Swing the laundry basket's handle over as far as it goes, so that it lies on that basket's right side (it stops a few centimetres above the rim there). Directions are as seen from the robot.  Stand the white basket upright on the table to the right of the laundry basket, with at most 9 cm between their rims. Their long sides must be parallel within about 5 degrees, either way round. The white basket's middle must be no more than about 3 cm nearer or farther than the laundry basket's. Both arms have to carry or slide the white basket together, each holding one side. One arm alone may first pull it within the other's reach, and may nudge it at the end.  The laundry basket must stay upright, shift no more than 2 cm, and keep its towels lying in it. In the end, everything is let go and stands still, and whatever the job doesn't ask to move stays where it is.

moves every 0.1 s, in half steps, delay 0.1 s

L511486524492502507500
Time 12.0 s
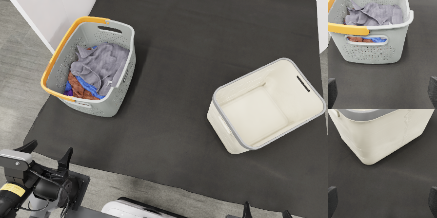C569 R572661238517560578598499479100 L422649279516554583598503479100

L521474548483506512500
L526466557483506512500
L521462569486508508500
L513466578487506506500
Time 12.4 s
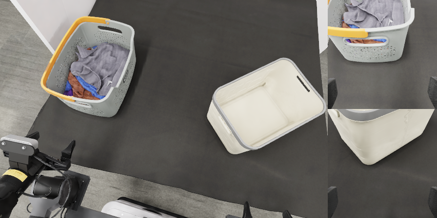C569 R572661238517560578598499479100 L424646285513562577597507477100

L507470579488506502500
L496474583491502499500
L486478584493502498500
L483480581497504497500
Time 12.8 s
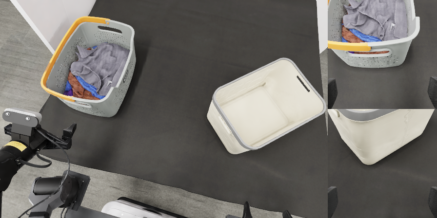C569 R572661238517560578598499479100 L423643297512569571597508476100

L476486580499504496500
L466490581499500496500
L463492576499498496500
L456494574501496496500
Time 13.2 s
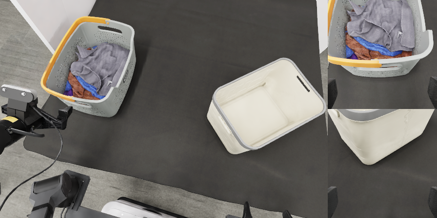C569 R572661238517560578598499479100 L419641310514571569597506475100

L449498572500496494500
L448500568502496493500
L443502566503496495500
L439504560503494495500
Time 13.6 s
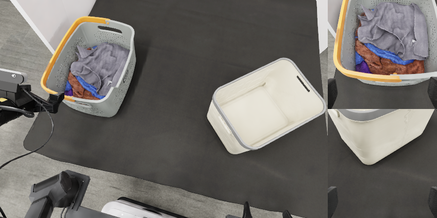C569 R572661238517560578598499479100 L411642320514572568597502477100

L442506555503494495500
L460502539503496497500
L466502531503496497500
L466502527503496497500
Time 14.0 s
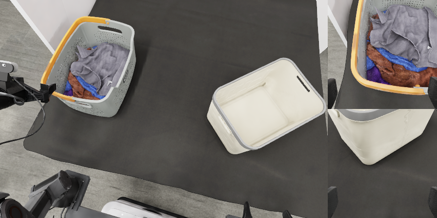C569 R572661238517560578598499479100 L403644328514572568598501480100

L466502525503496497500
L470502524
L475500520
L481500518503498497500
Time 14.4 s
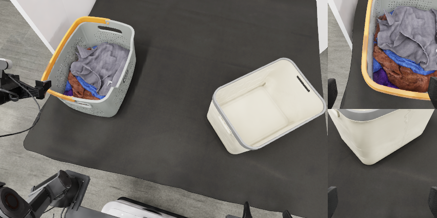C569 R572661238517560578598499479100 L398646331513572568598500481100

L482500516
L482500516503496497500
L482500516
L484498515
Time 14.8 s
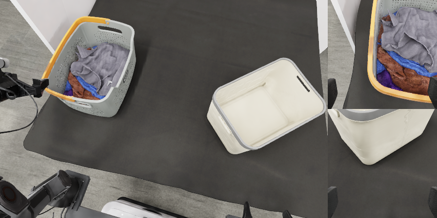C569 R572661238517560578598499479100 L395646332513571569598499482100

L489498512
L494496508
L496496507
L496496507
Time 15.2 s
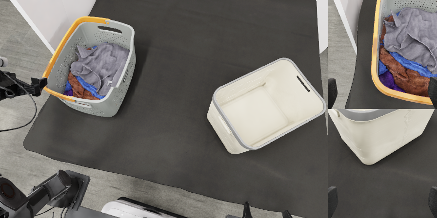C569 R572661238517560578598499479100 L394647333513571569599499483100

L496496507
L497496505
hold
hold
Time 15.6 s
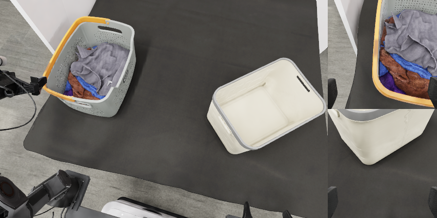C569 R572661238517560578598499479100 L393646334513571570599499483100

hold
hold
L500514527498502501495
L499528552496502501495
L498536568494502502490
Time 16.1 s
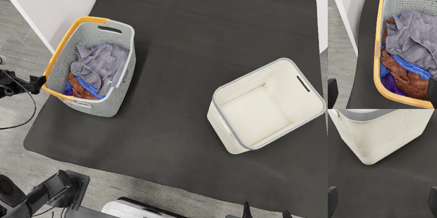C569 R572661238517560578598499479100 L393647336513571570599499483097

L501540573492504502490
L500540575490504503490
L501540571490504503490
L504544560492502502490
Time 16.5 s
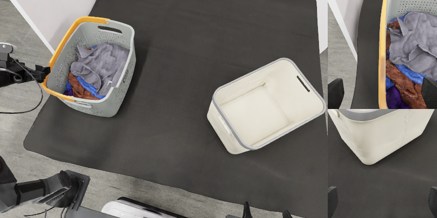C569 R572661238517560578598499479100 L392654349514573567598498481083

L506546546497502503490
L509542535497502503490
L508536527499502502490
L511528522500502500490
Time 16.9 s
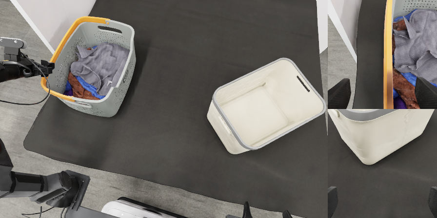C569 R572661238517560578598499479100 L392661356514575564598498481069

L512522517501502502490
L510518514500502500490
L511516509500502500490
L511516507500502500490
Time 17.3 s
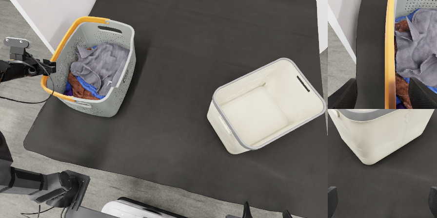C569 R572661238517560578598499479100 L393665359513575564598499481054

L511516509500502500490
L512520507498502501490
L511518503498502501490
L511512501498502501490
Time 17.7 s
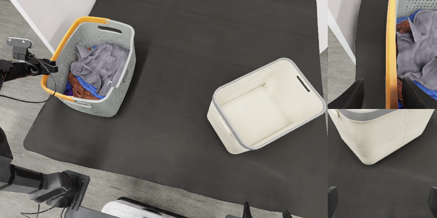C569 R572661238517560578598499479100 L393667361513575565598499481040

L510508497498502501490
L511506497498502499490
L511506495498502499490
L509506495498502499490
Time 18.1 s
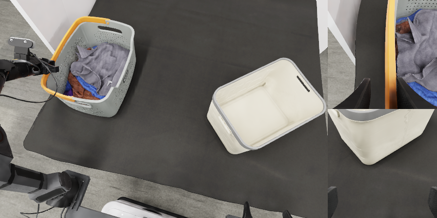C569 R572661238517560578598499479100 L393667362513575565598499481025

L505506494498502499490
L503504495500500500490
L501504496500500500492
L497502497500500500494
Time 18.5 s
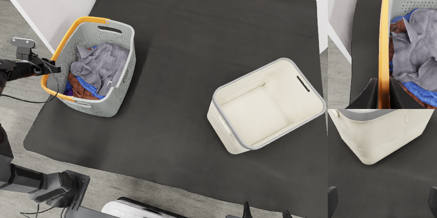C569 R572661238517560578598499479100 L395668361515575564598498480011

L496500499500500500495
L498500499500498500495
L498500499500498500495
L498500499500498500495
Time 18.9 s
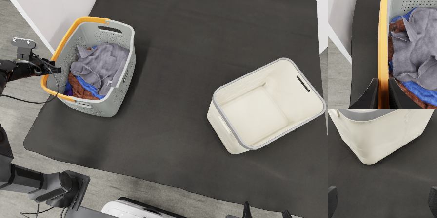C569 R572661238517560578598499479100 L395668361515575564598499479009

L498500499500498500505
hold
hold
hold
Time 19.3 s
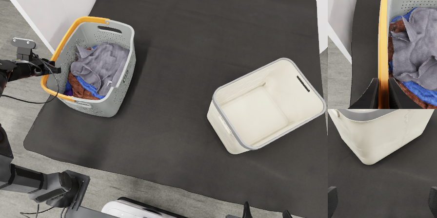C569 R572661238517560578598499479100 L395668361514575564598499479009

L498490499502498506500
L500482500502498514500
L504466499506500527500
L507452502511502536500
L511438503513502544500
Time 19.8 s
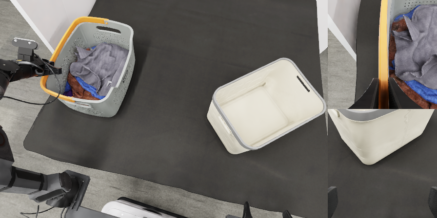C569 R572661238517560578598499479100 L395667360507576565598507481008

L515432502515502550500
L521430502517502549500
L525430501517502549500
L529432499517504549500
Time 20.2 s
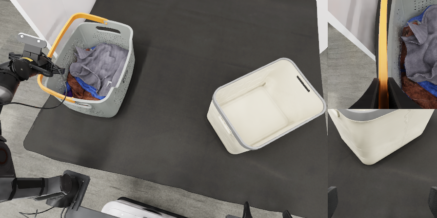C569 R572661238517560578598499479100 L396659359488572569593533482008

L535432500518504551500
L539434498518504551500
L543436497518504551500
L545442497516504547500
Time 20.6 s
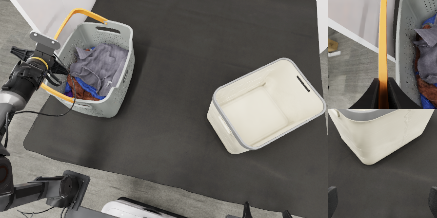C569 R572661238517560578598499479100 L400651359470561574580558484008

L545446497516504545500
L541456496513502536500
L535464498511502528500
L525474501507502517540
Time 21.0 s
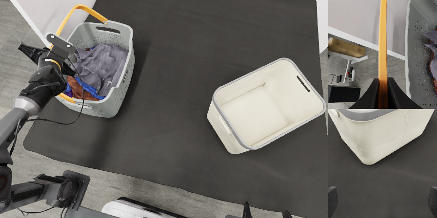C569 R572661238517560578598499479100 L405645357458548577564576488008

L520480502505504509540
L511486503504502505535
L507488502502502506516
L507488502502502506505
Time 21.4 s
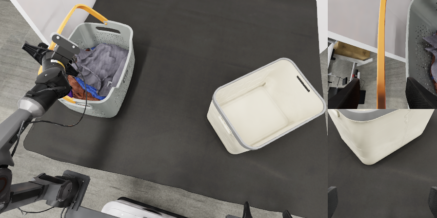C569 R572661238517560578598499479100 L408643358458545579562577489052

L504488501502502506500
L504490501
L500492500
L485508505490502488500
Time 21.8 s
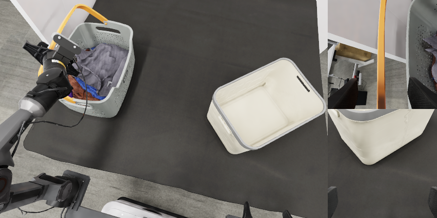C569 R572661238517560578598499479100 L408643358458544579561579489055

L467524508482504474500
L467528510480504462500
L478528511484502453500
L495522510485500450500
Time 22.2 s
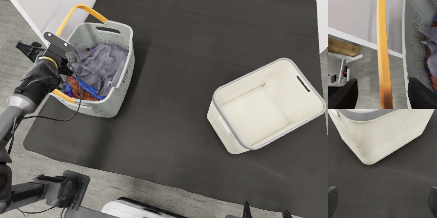C569 R572661238517560578598499479100 L403646358463556574569570481055

L501520510485500450500
L511518507485500450500
L516516504484498448500
L525512501486498448500
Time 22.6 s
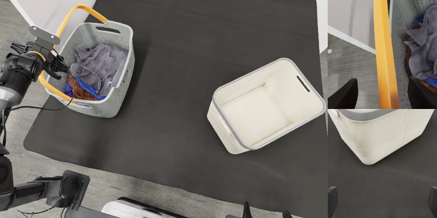C569 R572661238517560578598499479100 L403649358479570568585548477055

L531506499488498447500
L541496498490500453500
L547486496492500459500
L551476495496500474500
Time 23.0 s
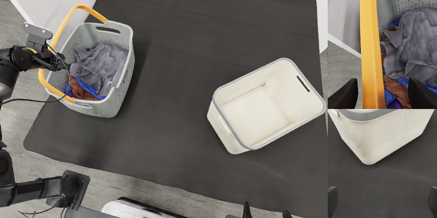C569 R572661238517560578598499479100 L408650356498579562594522474055

L551470495500498485500
L558470493501498498500
L569470487504500505500
L576476483505500515500
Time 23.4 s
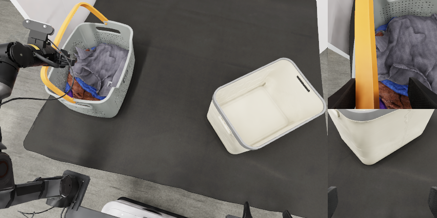C569 R572661238517560578598499479100 L415645355502579561595517475055

L578482482506500521500
L580492482510498526500
L578500480513498529500
L576512481516500531500
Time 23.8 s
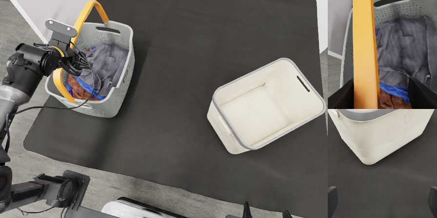C569 R572661238517560578598499479100 L429642352493576564592530475055

L576520481516500533500
L572530482516500533500
L571540485516500533500
L563552487514500531500
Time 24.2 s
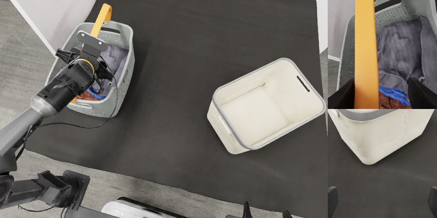C569 R572661238517560578598499479100 L442645348480568571584549477055

L559558488513502529500
L549562489510500526500
L543564491508500525500
L525546494505498517500
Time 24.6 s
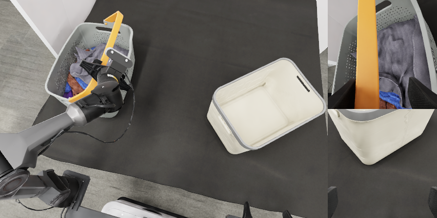C569 R572661238517560578598499479100 L452653346471559576575563479055

L517544495502498512500
L513544496501498510500
L511542497500498508500
L510542497500500506500
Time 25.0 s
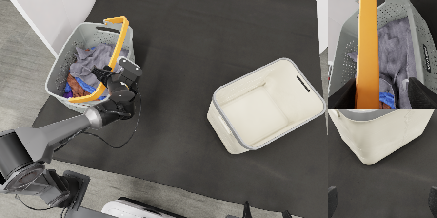C569 R572661238517560578598499479100 L456659346467555577570569481055

L507536496
L505532496
L505528496
L506528498
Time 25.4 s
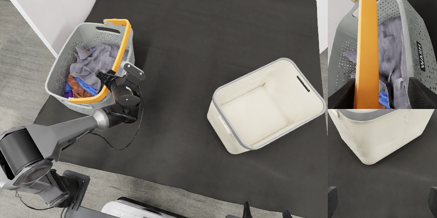C569 R572661238517560578598499479100 L457664345466554577569570481055

L504528499
L504528499
L506528498
L506522498
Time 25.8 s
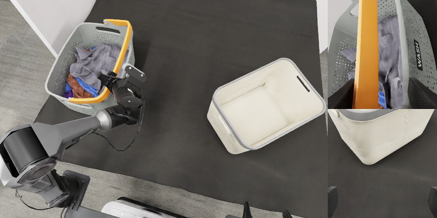C569 R572661238517560578598499479100 L457666345465553577569571482055

L504518499
L504514499
L504514499
L502514499
L502512499
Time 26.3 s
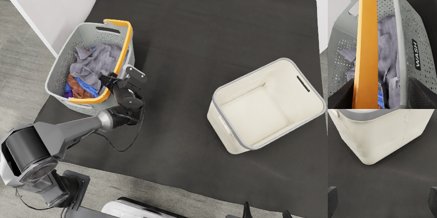C569 R572661238517560578598499479100 L458667345465554577569571482055

L502510499
L502506499
L502506499
L500504500
L500504500
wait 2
R517488507498510501494 L502502499500500500531
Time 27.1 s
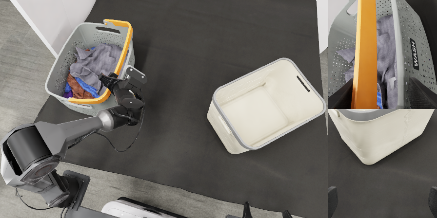C569 R572661238517560579598499479100 L458668345465554577568571481055

R534476515499520502494 L502502499500500500531
R549466525497528503490 L496494499500498500518
R559458530499532502492 L494484500
R563456535500532500489 L501456498501498498500
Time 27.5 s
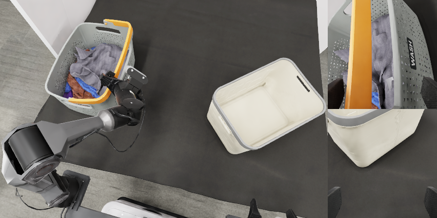C569 R576658240523562575596501470090 L458669345466554577568571480085

R565456536500534500492 L509430495
R567458540502532499488 L522408491505502484500
R567458542502532499491 L531400484506504471500
R552468532501524498500 L523424487505504475500
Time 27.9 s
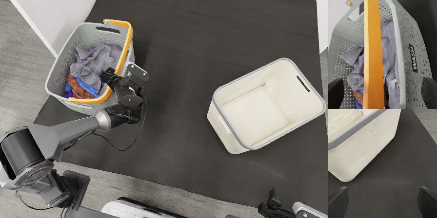C569 R586652245535563569589502454075 L461661344469555577570568479085

R551468537501522498492 L542442487500510473495
R557468543501522498492 L563452487497518470495
R559472555501524498491 L584462489493524469490
R552478561501524498495 L595468490491528469491
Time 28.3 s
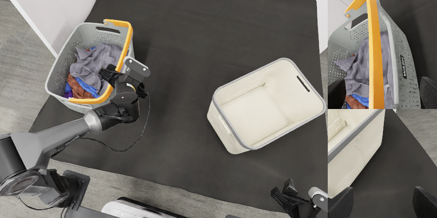C569 R594648251543563564582502443064 L468654342482559578578557474079

R540486550501520498500 L579476493493524477495
R533492555501522498500 L579482493492524480493
R527498561499522498500 L586486493489524478495
R519500557500520500500 L578488495490522482500
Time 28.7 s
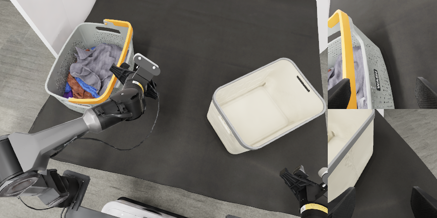C569 R600647260550564559575501434061 L480652341500565576580546461069

R521502556498522501500 L584486493490524480493
R524504558496522501500 L588486494489526478495
R522504552496520501500 L580484494492524480500
R520504552498518501500 L582488494492522481500
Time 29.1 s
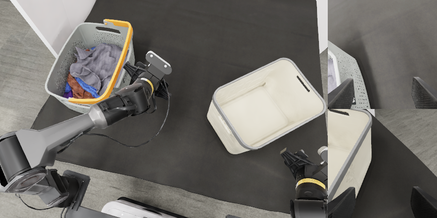C569 R603648270555565552567502426061 L493652340516569571578535448063

R518504553498520501500 L586492495492522481500
R518506553496520499500 L588494494492522480500
R520506552496520499500 L594494492492524480500
R521508554496520499500 L598492491492526480500
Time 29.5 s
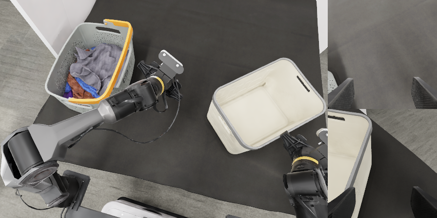C569 R605649279559567545560502420061 L506653339529571564575525438063

R520504552496520501500 L598492491492524480500
R521506554496520499500 L600492491491524478500
R520508552496518499500 L598490491493524477500
R519510549496516499500 L593488490494524479500
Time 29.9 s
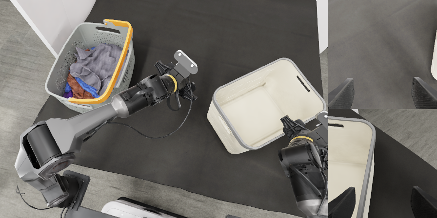C569 R607651288562569539552502414061 L520656338543571555568515428063

R516508533498512499500 L569484492497518484500
R514508527497508497500 L558482493497516484500
R513508523497506497500 L553482494498512486500
R513506523 L551480497498512486500
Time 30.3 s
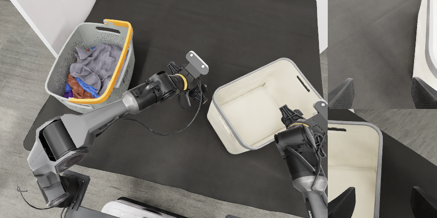C569 R608652295563570535548501412061 L531658337552570548562507422063

R514506519 L543480497498510488500
R515504514 L537480497498510488500
R514504512 L530478497499508490500
R512502511 L529476499501506489500
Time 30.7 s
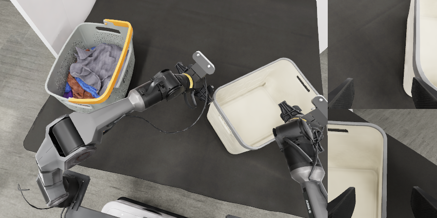C569 R609654298563570534547500412061 L537659336557570543558503419063

R512502511 L527476500501506489500
R512502511 L525478501501506489500
R512502511 L525478499501506491500
R511502509 L519476500501504491500
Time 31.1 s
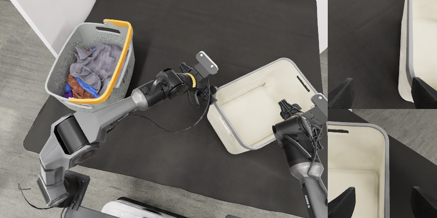C569 R610654299563570533546500411061 L540659336560569541556500417063

R510500505 L513474502502502493500
R509498503 L509474501502502493500
R507498504 L506474500502502493500
R507498504 L506476500503502495500
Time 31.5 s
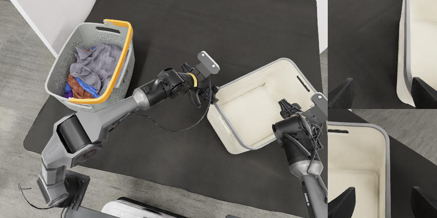C569 R610655300564570533546500411061 L541659336561568540555500417063

R507498504 L506476500503502495500
R507498502 L505478503
R504500501 L502484501
L500490500
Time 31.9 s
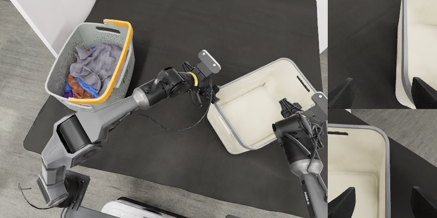C569 R611654300564569532546499411061 L542657336562567540554499416063

L498492501
L498494501
L498494501
L500496500
hold
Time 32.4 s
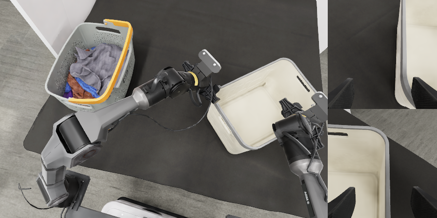C569 R611654300565569532546499411061 L542657336563567540554499416063

hold
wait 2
R520518502495500512495
R537534505490502522495
R533532505489500520500
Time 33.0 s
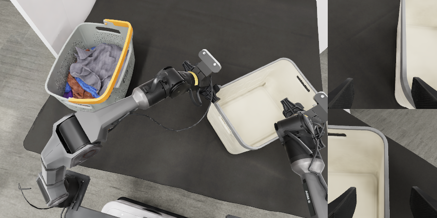C569 R613656300563571531545500410058 L542656336563566540554499416063

R521536506492498515500
R513536509496496507500
R510534512499496504500
R509532508499498504492
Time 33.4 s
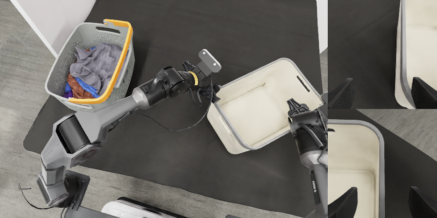C569 R618661301558576528544500410057 L542656336563566540554499416063

R505532503497498503492
R504530499
R504528499
R502522499
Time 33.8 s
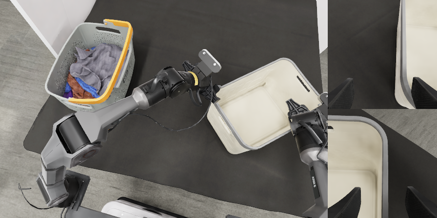C569 R619665303557577529545500411049 L542656336563566540554499416063

R501522498
R501522498
R501522496
R501518496498500501460
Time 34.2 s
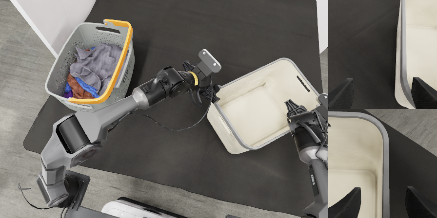C569 R620667303557577529545500411049 L542656336563567540554499416063

R499512496498500501460
R499508496498500501465
R498508494498500501485
R496508495498500501494
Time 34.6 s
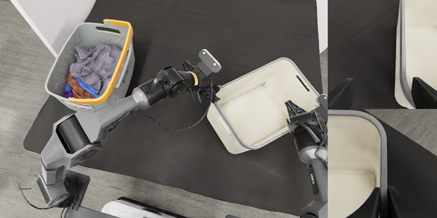C569 R621668303557577529545500411008 L542656336563567540554499416063

R496508495498500501493
R496506495498500501494
R496506495
R498506494
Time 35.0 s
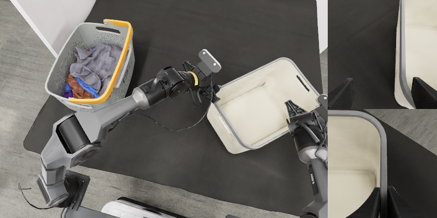C569 R621668303557577529545501411008 L542656336563567540554499416063

R498506494
R498506494
R499506496
R499504496
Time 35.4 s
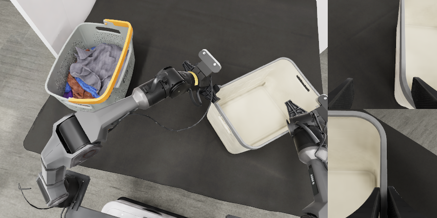C569 R620668303557577529545501411007 L542656336563567540554499416063

R499504498
R499504498
R499504498
R499504498
R499504498
R499504498
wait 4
R496502501
R494500502498498501494
R490500507498496501494
R483500512498492501494
R472500519498488501494
R464500526498486501494
R452500535498482501494
R450500540498478499494
R457500536498480499494
R462500534498480499494
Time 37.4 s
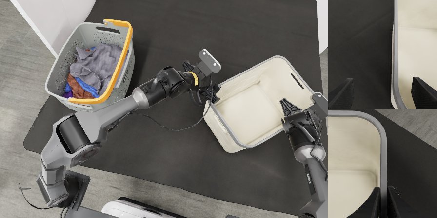C569 R616668306555577532548502412007 L542656336563567540554499416063

R466500531498482499494
R466500533497480497494
R469500530495482497494
R469500530495482497494
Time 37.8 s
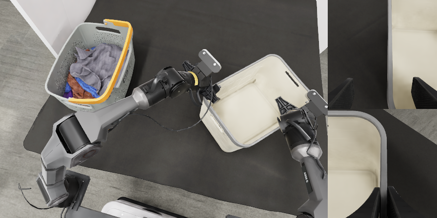C569 R613668308554577534550502414007 L542656336563567540554499416063

R469500528495482497494
R471500528497482497494
R472500525497482497494
R476500524497482497494
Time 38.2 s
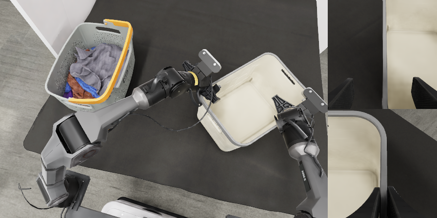C569 R611668310553577535552503415007 L542656336563567540554499416063

R477500522495484497494
R479500521495484497494
R481500520494484495494
R481500518496484495494
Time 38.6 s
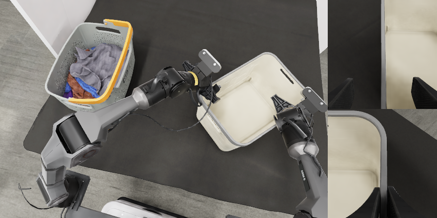C569 R611668310553577535553503415007 L542656336563567540554499416063

R482500518497486497494
R486500515495488497494
R492500509495490497494
R497500503497494497494
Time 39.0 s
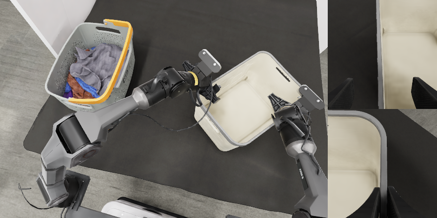C569 R609668312552577537557502418007 L542656336563567540554499416063

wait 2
R503500497
R503500497
R503500497
R503500497
R503500497
R503502497
hold
R503502497 L494510502494494508494
R503502497 L490522503487488519494
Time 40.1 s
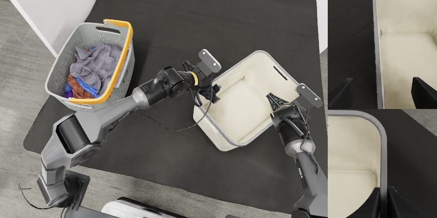C569 R608668313551577538559501419007 L542656336563567540554499416062

L494538508487488519492
L500554508490492516495
L506556505495496510500
L509548503496498507500
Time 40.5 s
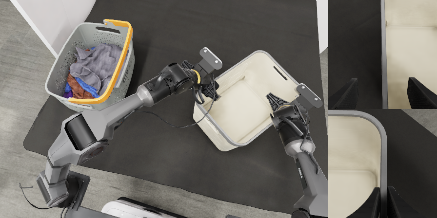C569 R608668313551577538559501419007 L541660338556573539559499419054

L511538503
L511528503
L509526501
L509522501
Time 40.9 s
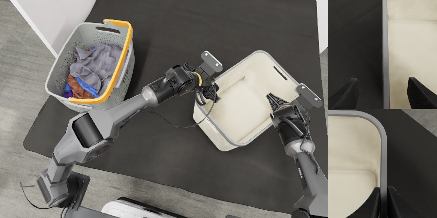C569 R608668313551577538559501419007 L542665338554575538560498420054

L509522501502500499492
L509522503502500499492
L509522501
L506524498501502502460
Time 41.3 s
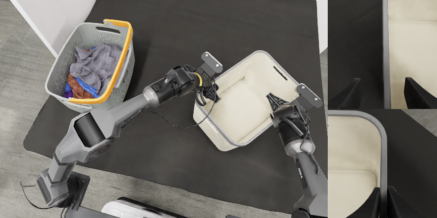C569 R608668313551577538559501419007 L543667339554575539560498420046

L504520499501502502460
L503518497501502502469
L501516498501500502488
L500516500501502504494
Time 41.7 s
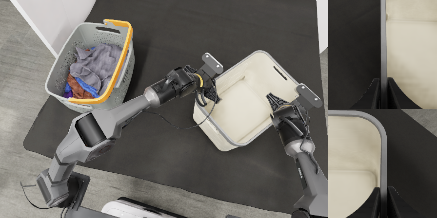C569 R608668313551577538559501419007 L544667339555574538560498420007

L499516502501502504494
L499516502501502504494
L499514502
L498514501
L500514500
L501514502
L500512500
L500512500
L500510500
L500510500
L500510500
L500510500
L500510500
L500510500
L500510500
L500510500
R500488500 L500500500
R500476500 L500488500
R496466501 L496476501501500502494
R493454504500498500494 L490466501
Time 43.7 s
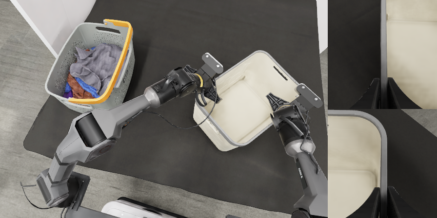C569 R608668313551577538558501419008 L544667339555575538560497420007

R486452515502494499493 L479464500502496501494
R478450525506490498493 L471462501502494501494
R465454538508486498493 L455462503504490501494
R456456547510484499493 L444464507505488503494
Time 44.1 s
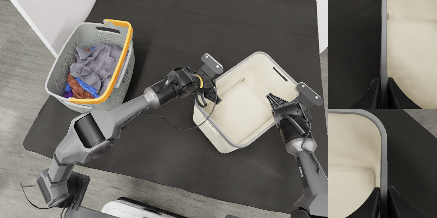C569 R607667312550579534559497419008 L542667337553576538562496421007

R448460556513480500493 L434464510507484502494
R443462561515478502493 L430462511509484501494
R440460564515478502493 L428462511509484501494
R439460567517478501493 L427462514508484500494
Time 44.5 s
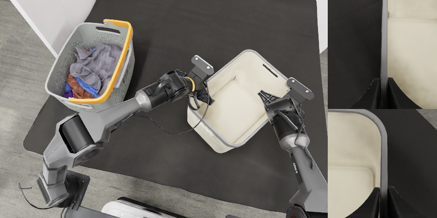C569 R601667316548580536565495425008 L534667336549577541568496427007

R437458569517478501493 L427460514508484500494
R437458569517478501493 L429460513508482500494
R437456569517478501493 L429458513508482500494
R439456567517478501493 L431458513510482499494
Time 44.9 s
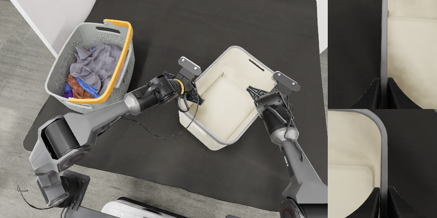C569 R592668323543581540572495431008 L524667336544577546575496434007

R437456567517478501493 L431458513510482499494
R437456567517478501493 L433458512508482500494
R436456565518478503493 L433456512508482500494
R436456565518478503493 L433456512508484500494
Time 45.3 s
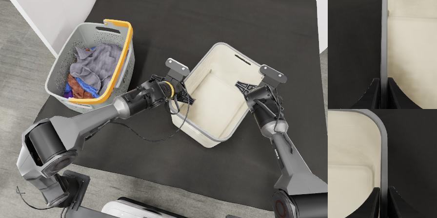C569 R584668329539581544579495439008 L515667336539577550581497441007

R434454566518478503493 L433456512510482499494
R432452567517478501493 L433456512510482499494
R432452567517478501493 L433456512510482499494
R434452564518480503493 L435456512510482499494
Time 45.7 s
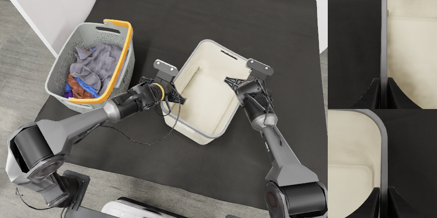C569 R575668336534581548585496447008 L506667335534577554586497450007

R433452562516480504493 L435456512510482499494
R433452562516480504493 L436454511510482499494
R431454561516480504493 L436454511508482500494
R432454558516480504493 L436454511508482500494
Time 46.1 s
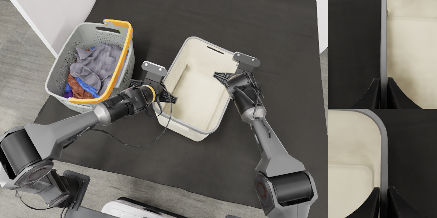C569 R566668343529581551590496456008 L497667335528577557591497458007

R430454557516480505493 L436454511509482501494
R428454558516480505493 L434454510511482501494
R426454560516480505493 L434454510511482501494
R424456559516480505493 L434454510511482501494
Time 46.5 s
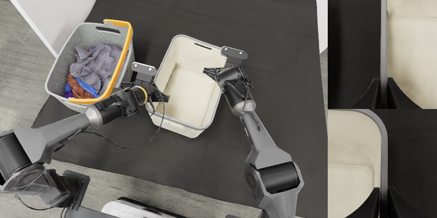C569 R557668349523581554594496465008 L489667335523577559594497467007

R429454555516482505493 L438454510511482501494
R434456551516484505493 L443454511509484501494
R443456547514486506493 L451454511509486501494
R450456540514488506493 L455454510511488501494
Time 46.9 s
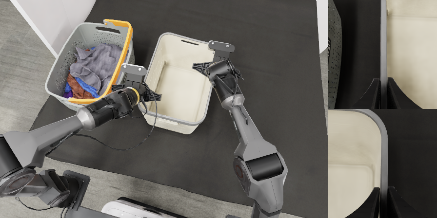C569 R548668355518581555596496474008 L482667335517577561597498475007

R459460531514490506493 L465456509511490501494
R468464526514494506493 L469460509511492501494
R477474522514496506493 L476470511511496501494
R481482518514498506493 L480476510509496501494
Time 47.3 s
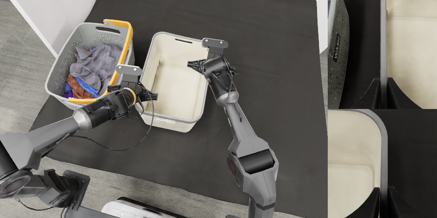C569 R544668358516581556597496478008 L479667335515577562598497479007

R482482518514498506493 L483476512509498501494
R482486518514498506493 L483480512509496503494
R482492518512500507493 L483486512507496504494
R484498517512500507493 L483492512507496504494
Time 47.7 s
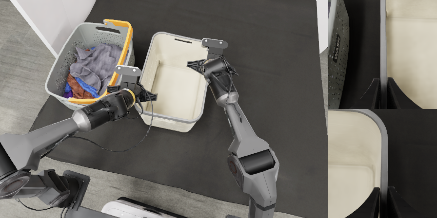C569 R544669358515581557598497479008 L479667335516576563598497479007

R484498515510500505493 L482492510506496505494
R484502515510500505493 L482496510505496503494
R483508513510500505493 L481502508503496503494
R483508513508500506493 L481500508503496503494
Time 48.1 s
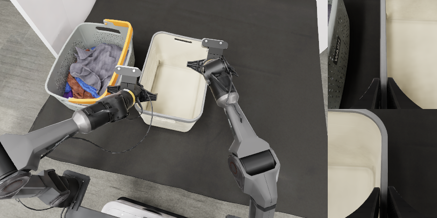C569 R544669359515580559598497479008 L479667336516575565598497479007

R483506513508500506493 L481500508502496506494
R483506513506500505493 L481500506502496506494
R483506513506500505493 L481500506502496506495
R483506512506500505493 L481500506500496506495
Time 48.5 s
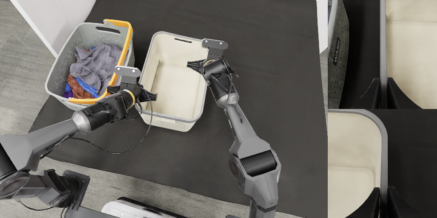C569 R544669359515579559598498479008 L479667336517574565598496479007

R483506512506500506493 L483500505500496506495
R483506513506500506493 L481500506500496506495
R483506513506500505493 L481500506500496506495
R483506512506500505493 L481500506500496506495
R483506512506500505493 L481500506500496506495
R483506512506500505493 L481500506500496506495
R483506512506500506493 L481500506500496506495
R483506513506500506493 L481500506500496506495
R490506507506500505523 L487500504500496506525
R495506504506500505523 L492500502500496506525
R493480498507502508516 L492474494499494504518
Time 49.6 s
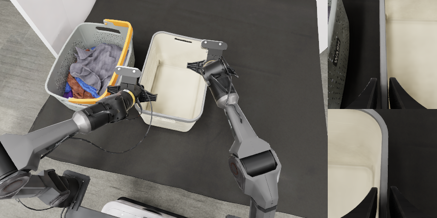C569 R544672358516581557598494481021 L478668336516574565597499477020

R487420506517508516500 L490440486502490499500
R482392495522510518505 L488416474505490494505
R477370486527512519505 L490400466507490489505
R470358471537512520516 L488402447512490486516
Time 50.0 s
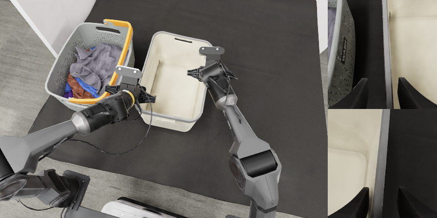C569 R545673354518583553598488485032 L477664334513575565597504476033

R468362457544512520514 L484406434515490487513
R466368450546510520520 L479412423519488486520
R464370450548510521513 L472418421519488486514
R468388476542510523507 L474440447513488488507
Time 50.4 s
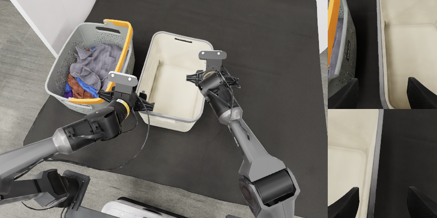C569 R543661343521578559598486485056 L477652323516568571597504474056

R473408500535510525500 L478458475507488489500
R477426515529508527500 L483474493503488491500
R481434518527508527500 L486480496501488489500
R481434518527508527500 L486480496501488489500
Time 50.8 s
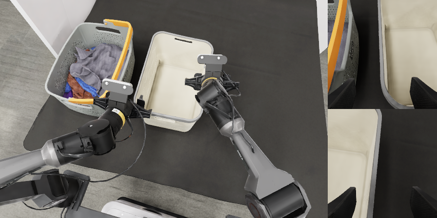C569 R542657339522574563598486484060 L475649319516565574597504475060

R481432518527508527500 L487478498501488489500
R484440515522508525500 L489482497500490492500
R487458512516508518500 L494488500501494496500
R492476509510506512500 L500490500
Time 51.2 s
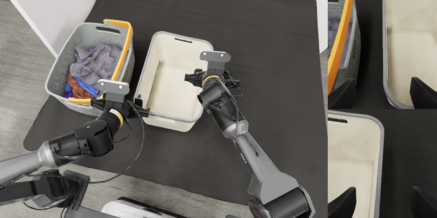C569 R540651341517570569598494481060 L474647318515565575598501479060

R495492504504504507500 L502492501
L502494501
hold
hold
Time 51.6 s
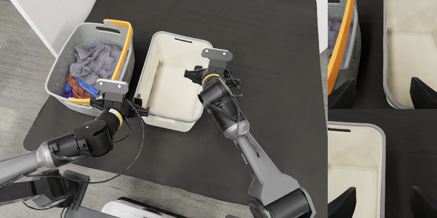C569 R539649341516569571598499479060 L474646318515564575598500480060

hold
hold
hold
hold
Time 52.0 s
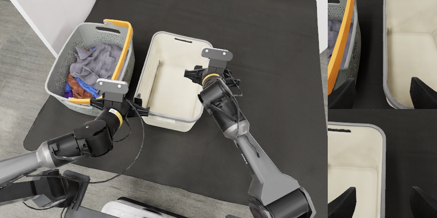C569 R539649341516568571598499479060 L474646318515564575598500480060

hold
hold
hold
hold
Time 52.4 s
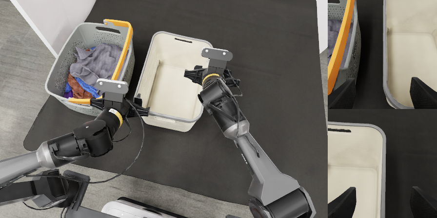C569 R539649341516568571598499479060 L474646318515564575598500480060

hold
hold
hold
hold
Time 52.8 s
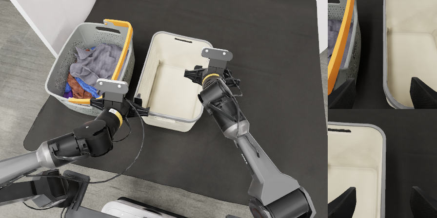C569 R539649341516568571598499479060 L474646318515564575598500480060

done
